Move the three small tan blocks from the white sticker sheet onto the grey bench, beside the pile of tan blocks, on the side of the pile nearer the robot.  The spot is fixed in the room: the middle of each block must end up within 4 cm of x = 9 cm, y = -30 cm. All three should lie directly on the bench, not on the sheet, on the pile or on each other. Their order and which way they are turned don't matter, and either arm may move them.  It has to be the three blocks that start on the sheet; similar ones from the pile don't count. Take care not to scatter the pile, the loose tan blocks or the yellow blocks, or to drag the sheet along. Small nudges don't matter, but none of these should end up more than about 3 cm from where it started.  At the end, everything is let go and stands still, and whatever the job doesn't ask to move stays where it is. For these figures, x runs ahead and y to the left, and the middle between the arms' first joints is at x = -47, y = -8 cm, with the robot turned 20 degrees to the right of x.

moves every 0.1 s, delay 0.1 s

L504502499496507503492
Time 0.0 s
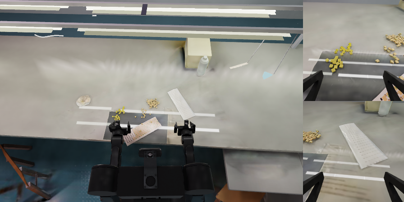C558 R551806394498539592600500502099e564800274 L440802395502536593600499498099e427800275

L508503497493513507492
L508501498493515509486
L512499499494516508492
L516498499494516507487
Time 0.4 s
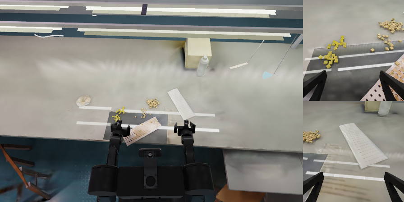C558 R551806394498539592600500502099e564800274 L443806393514547587598505481085e420799276

L515500498493516508492
L515500499493516508487
L515500500493516508492
L514502500493516508487
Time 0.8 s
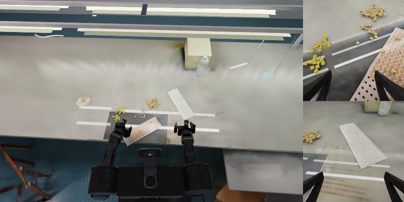C558 R551806394498539592600500502099e564800274 L450807391528559576590511458068e411796283

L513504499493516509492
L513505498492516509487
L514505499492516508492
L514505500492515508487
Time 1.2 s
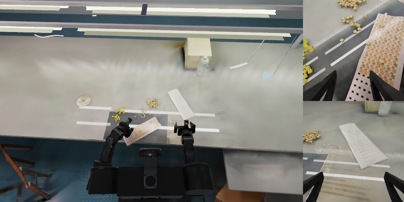C558 R551806394498539592600500502099e564800274 L457809389537571560576514437051e405792292

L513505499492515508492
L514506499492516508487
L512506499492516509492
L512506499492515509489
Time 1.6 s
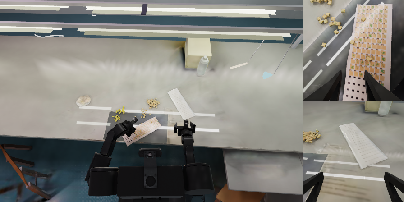C558 R551806394498539592600500502099e564800274 L464812388541582539555511418032e403788305

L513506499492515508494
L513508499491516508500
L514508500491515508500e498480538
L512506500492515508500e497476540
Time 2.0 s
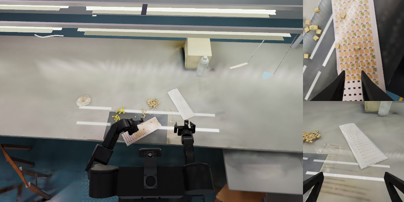C558 R551806394498539592600500502099e564800274 L469814386540589522537506407026e403784316

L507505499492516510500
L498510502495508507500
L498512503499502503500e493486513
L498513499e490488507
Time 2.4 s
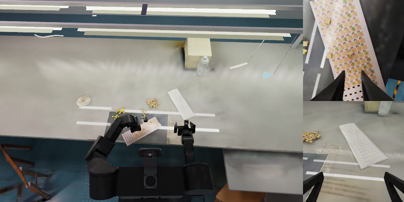C558 R551806394498539592600500502099e564800274 L474816386537593507522499402026e403777328

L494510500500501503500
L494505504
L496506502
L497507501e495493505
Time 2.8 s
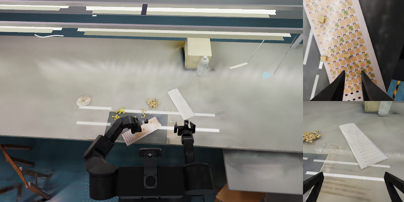C558 R551806394498539592600500502099e564800274 L473819386535593507521499402026e401775329

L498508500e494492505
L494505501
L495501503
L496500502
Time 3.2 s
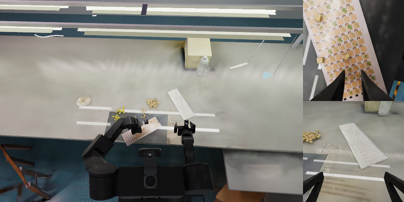C558 R551806394498539592600500502099e564800274 L474821385535593506521499402026e400774330

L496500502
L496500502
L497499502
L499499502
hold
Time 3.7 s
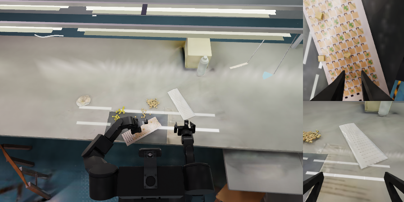C558 R551806394498539592600500502099e564800274 L473821386534594507521499402026e400773331

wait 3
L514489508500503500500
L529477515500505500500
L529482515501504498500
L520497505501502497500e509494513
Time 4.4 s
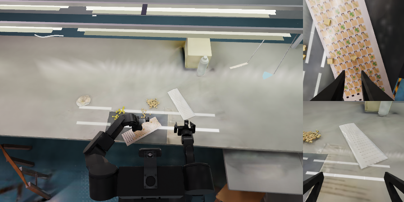C558 R551806394498539592600500502099e564800274 L476817390533594507518501402026e402771335

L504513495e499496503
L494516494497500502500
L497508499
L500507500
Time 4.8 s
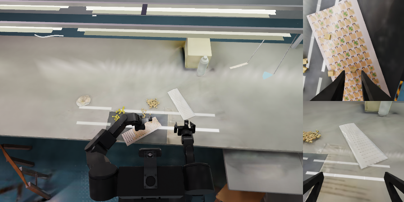C558 R551806394498539592600500502099e564800274 L480819390534594506517500401026e404770338

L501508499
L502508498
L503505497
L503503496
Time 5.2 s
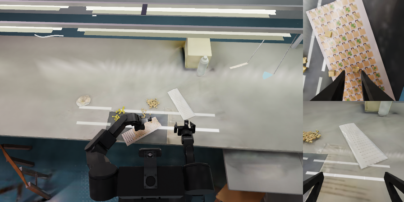C558 R551806394498539592600500502099e564800274 L479821391534594506518500402026e405770338

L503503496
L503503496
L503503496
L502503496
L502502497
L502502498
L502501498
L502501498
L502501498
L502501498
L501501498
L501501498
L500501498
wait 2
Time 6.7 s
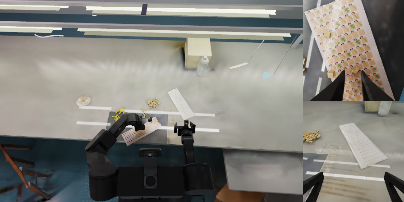C558 R551806394498539592600500502099e564800274 L479821390534594506517500401026e405770338

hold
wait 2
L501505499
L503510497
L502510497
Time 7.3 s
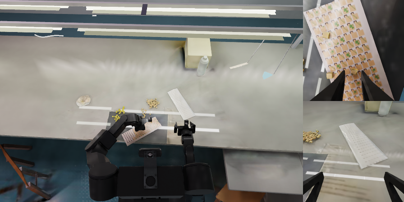C558 R551806394498539592600500502099e564800274 L480822390535594506517500401026e405770337

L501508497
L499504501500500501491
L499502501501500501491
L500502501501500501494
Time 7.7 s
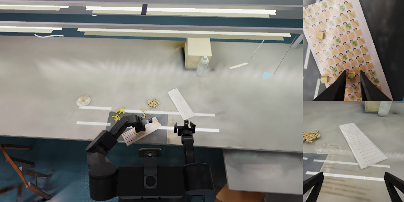C558 R551806394498539592600500502099e564800274 L480824389534594506517500401020e406771337

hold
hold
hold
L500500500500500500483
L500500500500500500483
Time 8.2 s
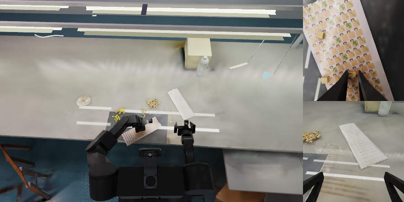C558 R551806394498539592600500502099e564800274 L480824389534594506517500401011e406771337

L500500500500500500495
L500500500500500500495
L500500500500500500495
L500493501
L501485502
L502479508
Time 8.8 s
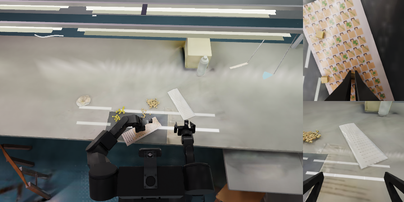C558 R551806394498539592600500502099e564800274 L480824389533594505517499401006e406771337

L504474515
L503478516
L503482515503500498495
L500489509
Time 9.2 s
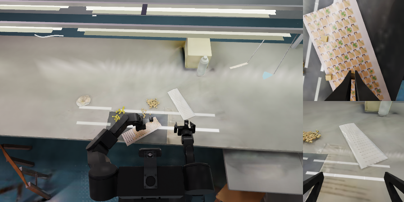C558 R551806394498539592600500502099e564800274 L481820390533594504516499401006e406770339

L499491507
L499491507
L499491507
L498492507
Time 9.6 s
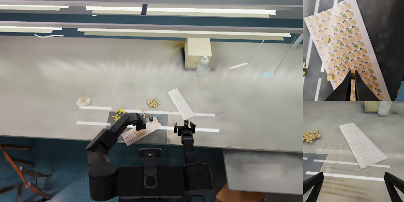C558 R551806394498539592600500502099e564800274 L481819390534594505516499401006e406770339

L498494506
L499497503
hold
hold
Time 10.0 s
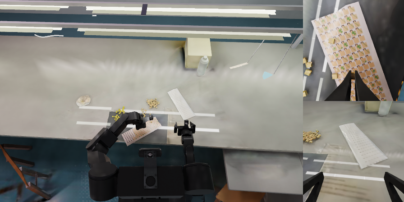C558 R551806394498539592600500502099e564800274 L481817392534594506516500401006e407769340

hold
L504499512500495500495
L509498524500491500495
L514498533500489501495
L516498535500489501495
L513501533500489501495
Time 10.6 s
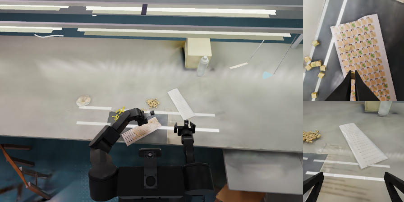C558 R551806394498539592600500502099e564800274 L485816401534594509528500404005e412768344

L510504533500489501495
L511506533499488501495
L511506532499489501495
L512507532499489501495
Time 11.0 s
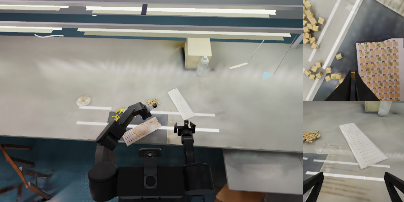C558 R551806394498539592600500502099e564800274 L490816414532594515543500410005e421765350

L509510532499488501495
L508511529499489501495
L504509517499493502495
L502509514499494502495
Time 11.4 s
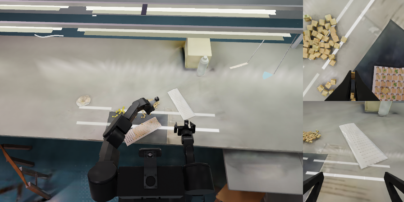C558 R551806394498539592600500502099e564800274 L494817426531593519555499416005e432760356

L503510514499495502495
L504508513499495502495
L504505511499496502495
L500509505
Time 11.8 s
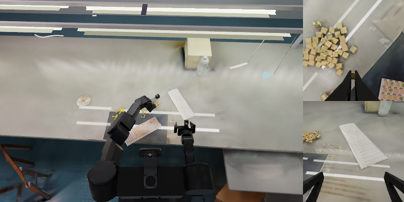C558 R551806394498539592600500502099e564800274 L497819432529593521561499421005e439756360

L498512501
L498513499
L499512499
L500510500
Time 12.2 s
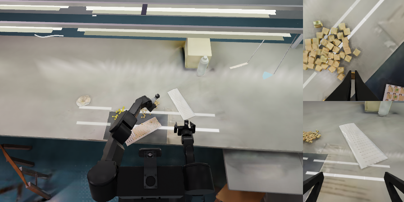C558 R551806394498539592600500502099e564800274 L496822433529593521563498422005e442754361

L500509500
L499507499500501502516
L499505498500501502516
L499503499501501502514
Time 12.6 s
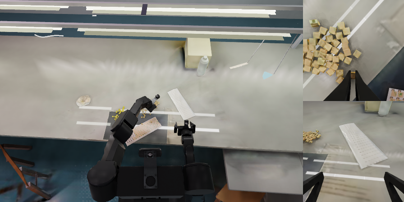C558 R551806394498539592600500502099e564800274 L496824433529594521562498422013e444753362

L499503499
L499504498
L500503498
L500503498
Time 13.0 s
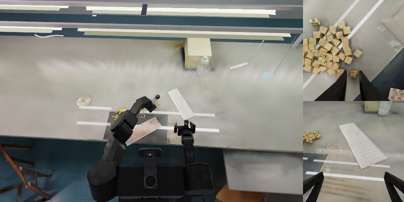C558 R551806394498539592600500502099e564800274 L496824433528594521562499422020e444753362

L500503498
L499503498
L500502499
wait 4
L499492498
L498483497
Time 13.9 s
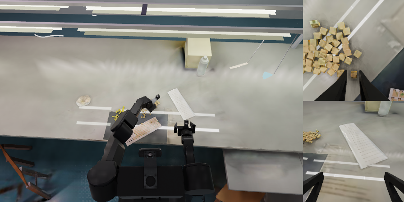C558 R551806394498539592600500502099e564800274 L496824433526594521562500421020e442753361

L494481485500503498506
L484486474500505497506
L485495477500504497500
L487496475500505498500
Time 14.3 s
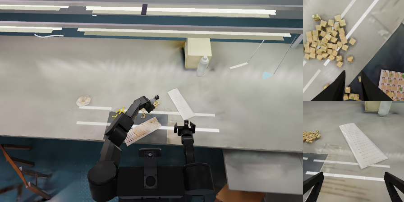C558 R551806394498539592600500502099e564800274 L490819426526595520558501418025e432760356

L489489473500506498500
L488488467501508497500
L485497477500504498500
L485499477500504498500
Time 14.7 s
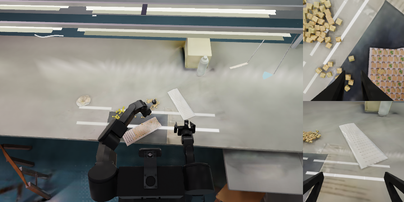C558 R551806394498539592600500502099e564800274 L486816418528594518551501414025e422765350

L485496473500506498500
L483498467500507498500
L483502477499503499500
L488501481500503499500
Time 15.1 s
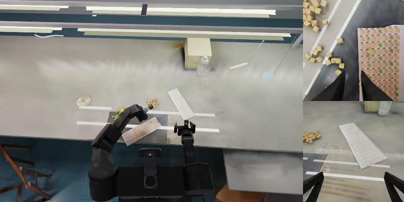C558 R551806394498539592600500502099e564800274 L481816408530594516545501411025e413768344

L491498482500504499500e481498491
L491500480499504498500e480497491
L486504486
L494508491
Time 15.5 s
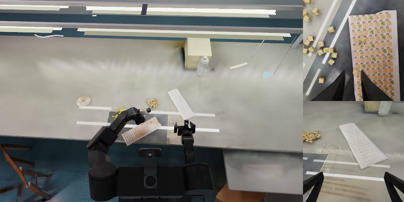C558 R551806394498539592600500502099e564800274 L476815402531594515541501409025e407768341

L501511493
L500513495
L499512496
L498511497
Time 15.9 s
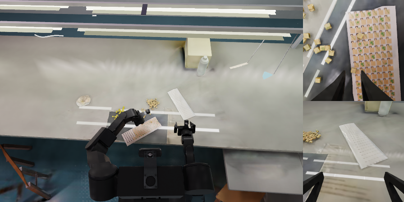C558 R551806394498539592600500502099e564800274 L476817401532593515541501409025e405768340

L499512496e499498501
L499513496e499499501
L497511498
L497504501
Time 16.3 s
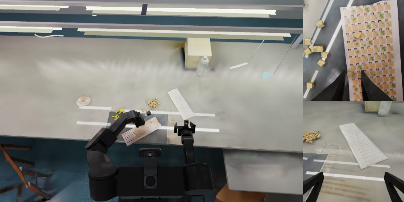C558 R551806394498539592600500502099e564800274 L477821400532594514540500408025e406768340

L497502501
L498501501
L498501501
L497501501
L497501501
L498500501
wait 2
L498503501
L497505502
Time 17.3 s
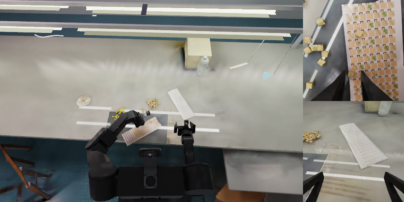C558 R551806394498539592600500502099e564800274 L477822400532594514540499408025e406768340

L496507502
L497506501
L499505501
L500503499
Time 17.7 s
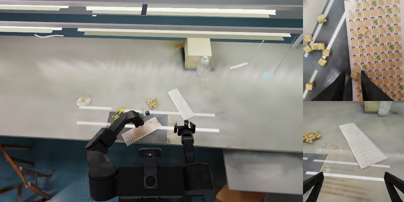C558 R551806394498539592600500502099e564800274 L476824401533594514541499409025e406768340

L500502499
hold
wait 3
L501501499500501501492
L502501498500501501492
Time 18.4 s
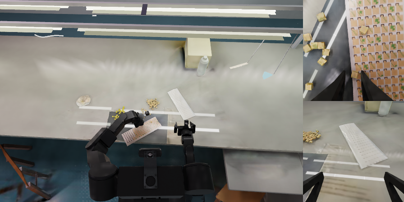C558 R551806394498539592600500502099e564800274 L475824401532594514541500409024e406768340

L501500499500500500477
L502499500501500500483
L501500499500500500495
L501500499500500500495
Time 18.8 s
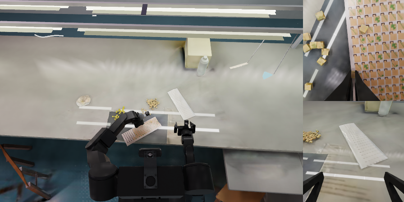C558 R551806394498539592600500502099e564800274 L475825401531594514541500409006e406768340

L502500499500500499495
L502492500
L502485500
L506479505
L508475512
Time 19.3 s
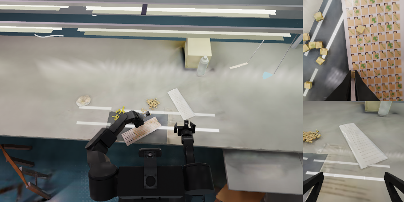C558 R551806394498539592600500502099e564800274 L476823400530594513540499408006e406768340

L505480513
L506482513503500498495
L504489508
L502491506
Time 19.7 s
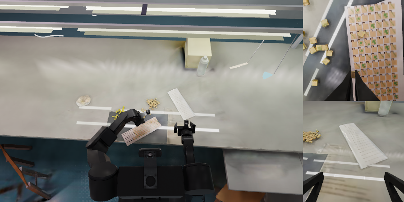C558 R551806394498539592600500502099e564800274 L476820401531594513540499408006e406767341

L502492506
L502491506
L502492506
L502493505
L502497502
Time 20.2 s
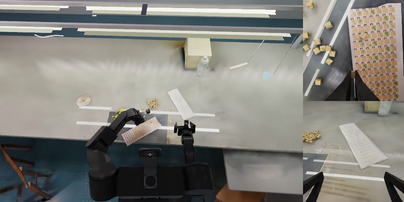C558 R551806394498539592600500502099e564800274 L476818403531594514540500408006e406767342

hold
hold
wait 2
L509499509500497500495
L517497518500495500495
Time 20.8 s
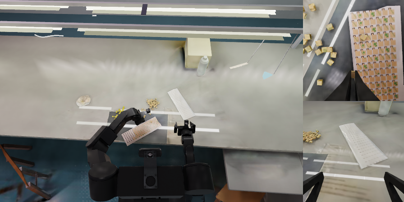C558 R551806394498539592600500502099e564800274 L477818403532594514541500409006e407766343

L525497526500493500495
L524499530500492501495
L518503528499492502495
L518507527499492502495
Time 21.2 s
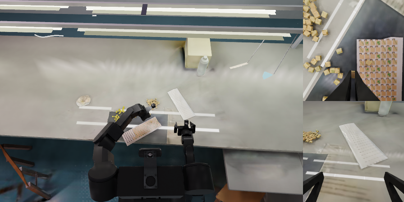C558 R551806394498539592600500502099e564800274 L488815412532593517548499412006e418765349

L517511527500491502495
L515512523499492502495
L508510514499495502495
L503510513499496503495
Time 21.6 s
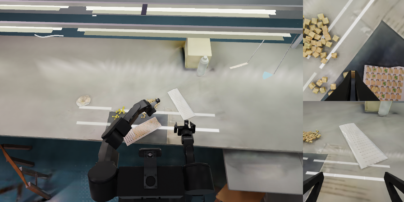C558 R551806394498539592600500502099e564800274 L497817422531593520557498418006e430762355

L503511512499496503495
L504510512499496503495
L505507509500497502495
L499510506500498503495
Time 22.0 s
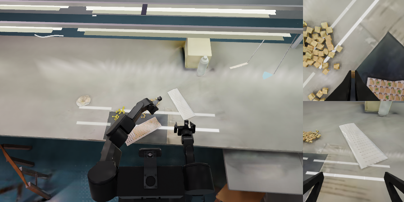C558 R551806394498539592600500502099e564800274 L501818426530593521561498421006e436759357

L495512503
L495513502
L496512502
L496510501
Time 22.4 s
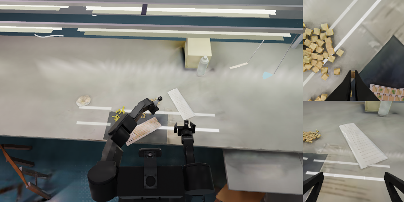C558 R551806394498539592600500502099e564800274 L501822427529593521562498422006e439758358

L496510501
L495508501500500502516
L496505500500500502516
L496502501500500502513
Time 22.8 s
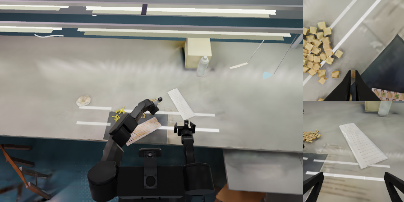C558 R551806394498539592600500502099e564800274 L501824427529594521562498422013e440758359

L496502501
L496502501
L497502501
L497502500
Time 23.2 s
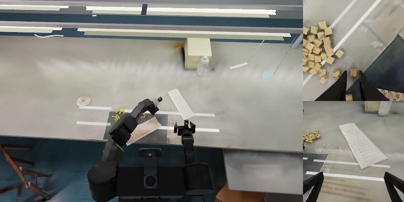C558 R551806394498539592600500502099e564800274 L501824428528594521562498422020e440758359

L498502500
hold
hold
hold
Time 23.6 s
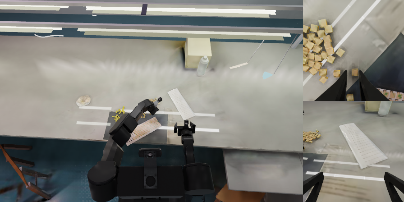C558 R551806394498539592600500502099e564800274 L500824428527594521562499422020e440758359

hold
L500491498
L499482497
L500479489501508497506
L492485480501515497506
L484490472500516499500
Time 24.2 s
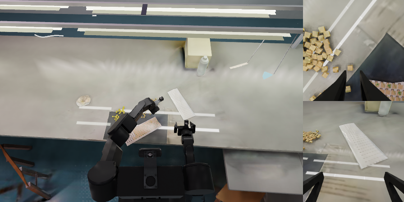C558 R551806394498539592600500502099e564800274 L501817426528594520555501416023e437758358

L485496463499517499500
L491503457499519499500
L491506460498517499500
L493507472498510499500
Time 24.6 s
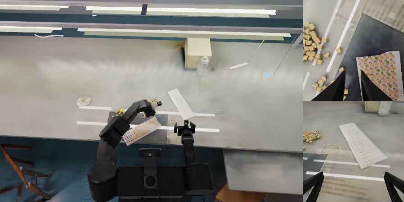C558 R551806394498539592600500502099e564800274 L496813414532594513533502405025e426760355

L493508477498510499500
L494510476498514499500
L493510480498510500500
L493513489498503500500
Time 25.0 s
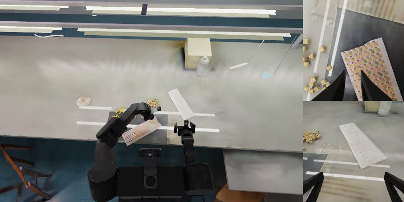C558 R551806394498539592600500502099e564800274 L495814407534594507516502401025e422760354

L497514493
L497516493
L496518493
L497517492
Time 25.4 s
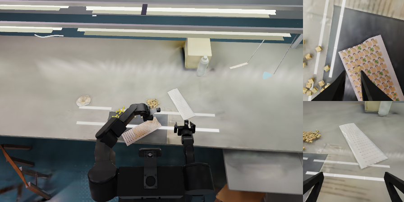C558 R551806394498539592600500502099e564800274 L494815407535593507514502401025e421760354

L497518492
L498518491
L499518491
L500515490
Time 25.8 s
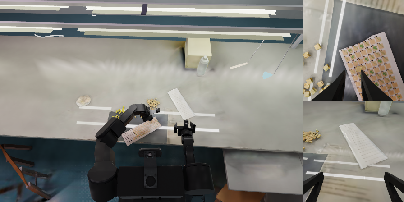C558 R551806394498539592600500502099e564800274 L493818407534594507514502401025e421760354

L500512490
L500510491
L500510491
L500510491
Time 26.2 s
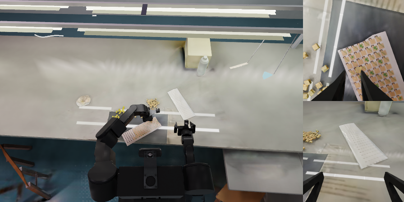C558 R551806394498539592600500502099e564800274 L493819407534594507514502401025e421760354

L500508493
L500504496
hold
hold
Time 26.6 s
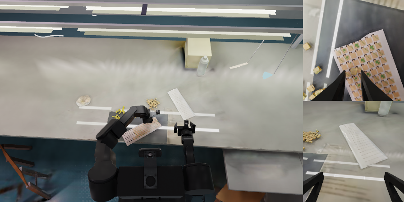C558 R551806394498539592600500502099e564800274 L493821405534594505514500401025e421762353

hold
L501505499
L502509499
L500510499
L501508498
L500504499500500501492
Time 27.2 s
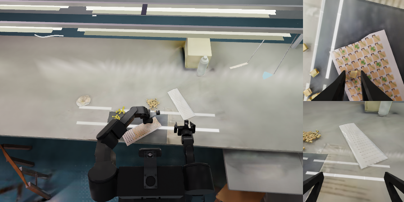C558 R551806394498539592600500502099e564800274 L494823405535593505514500401025e422762353

L500502499500500501492
L501502499500500501495
hold
hold
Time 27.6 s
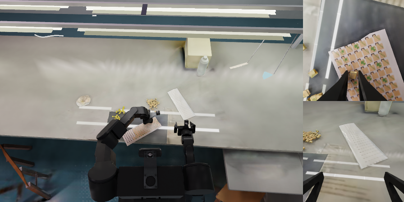C558 R551806394498539592600500502099e564800274 L494824405535594505515500401017e422762352

hold
L500501500500500500483
L500500500500500500483
L499500501500500500495
L500500500500500500495
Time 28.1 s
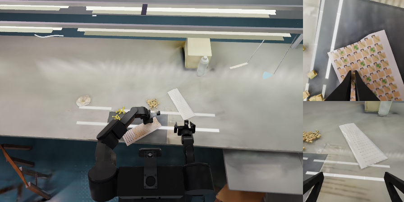C558 R551806394498539592600500502099e564800274 L494824405535594505514500401006e422762352

L500500501500500500495
L500492501
L500485503
L501478508
L502473515
L501477515
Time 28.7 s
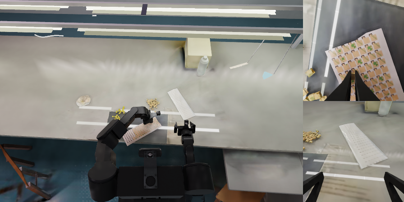C558 R551806394498539592600500502099e564800274 L494823403533594502514497401006e422762353

L501480515503500499495
L501487509
L502490507
L502489507
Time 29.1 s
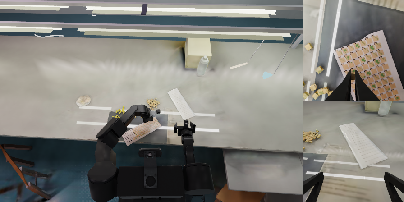C558 R551806394498539592600500502099e564800274 L493820406533594503514499401006e422761354

L502489507
L501490507
L501494505
L501497502
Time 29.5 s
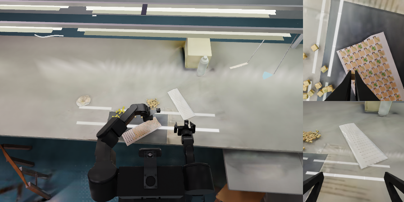C558 R551806394498539592600500502099e564800274 L494818407533594505514500401006e422760354

hold
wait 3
L500499508500492499495
L499499516500484499495
L499501522500482500495
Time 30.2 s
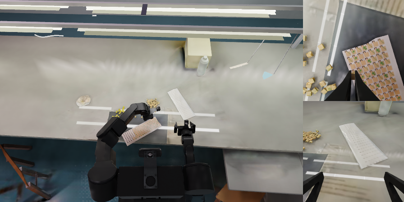C558 R551806394498539592600500502099e564800274 L494816410534594508522501402006e423760355

L500506524499483500495
L499510525499484500495
L496508527500485501495
L494505523500488502495
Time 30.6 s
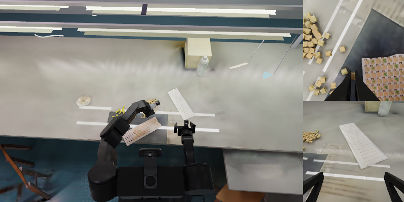C558 R551806394498539592600500502099e564800274 L494818420532593515544499410006e428760356

L496506518500488502495
L498507515500487501495
L498507510500489501495
L498508506500495501495
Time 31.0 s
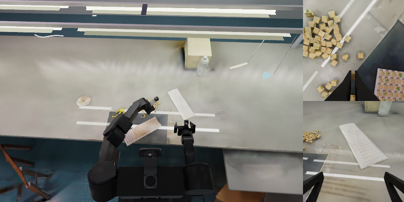C558 R551806394498539592600500502099e564800274 L493819427528594520560499420006e432759357

L498509503
L496510502
L496508503
L497507502
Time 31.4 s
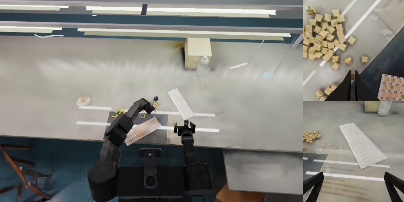C558 R551806394498539592600500502099e564800274 L493823428529593521562498422006e434759358

L498508501
L498505501500500502516
L498503500500500502516
L498501501501501501513
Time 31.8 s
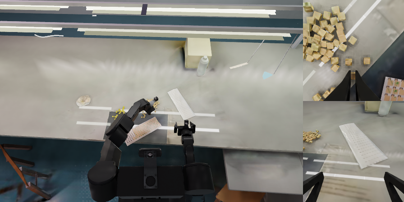C558 R551806394498539592600500502099e564800274 L493824428529594520563498422013e435758358

hold
L497501501
L497501501
L497501501
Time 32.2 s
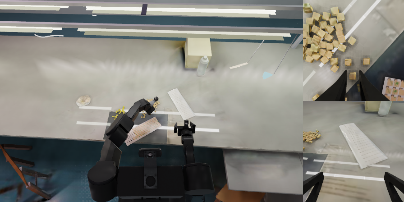C558 R551806394498539592600500502099e564800274 L494824428529594521562498422020e435758358

L498501500
L498501500
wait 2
L499491499
L499482499
L493471494501500499516
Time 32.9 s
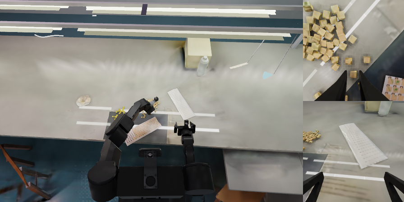C558 R551806394498539592600500502099e564800274 L493823428526594520561500421020e434758358

L486467489500499498516
L482471484501500497522
L481484477500501498514
L491496480498501498508
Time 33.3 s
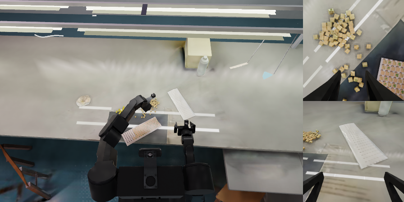C558 R551806394498539592600500502099e564800274 L486809426525594523562503422043e425759356

L499501489
L503503494
L503504494
L503504494
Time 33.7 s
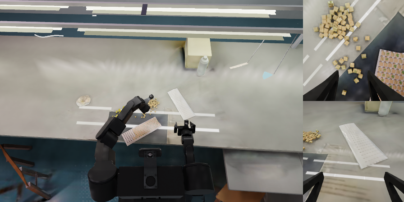C558 R551806394498539592600500502099e564800274 L484808424525594523562502421047e421761353

L502505494
L501505495
L501502497
hold
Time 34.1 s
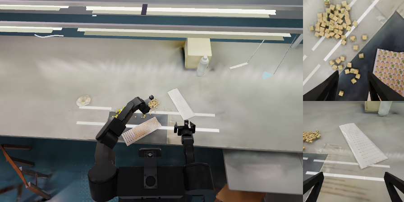C558 R551806394498539592600500502099e564800274 L484809423526594521562500421047e420762353

hold
hold
hold
hold
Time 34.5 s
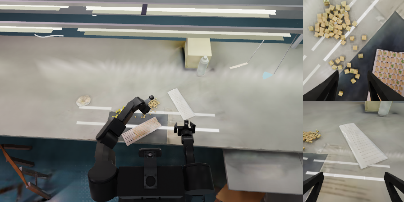C558 R551806394498539592600500502099e564800274 L484809423526594521562500421047e420762352

hold
hold
hold
hold
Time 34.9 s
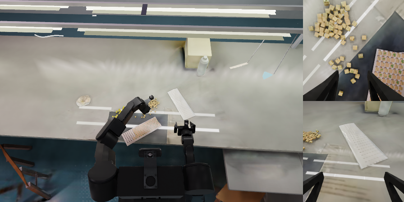C558 R551806394498539592600500502099e564800274 L484809423526594521562500421047e420762352

hold
hold
hold
hold
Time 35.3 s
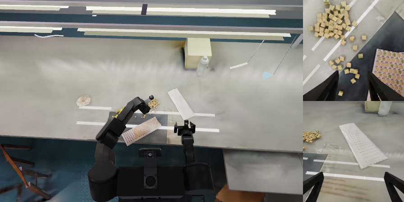C558 R551806394498539592600500502099e564800274 L484809423526594521562500421047e420762352

done
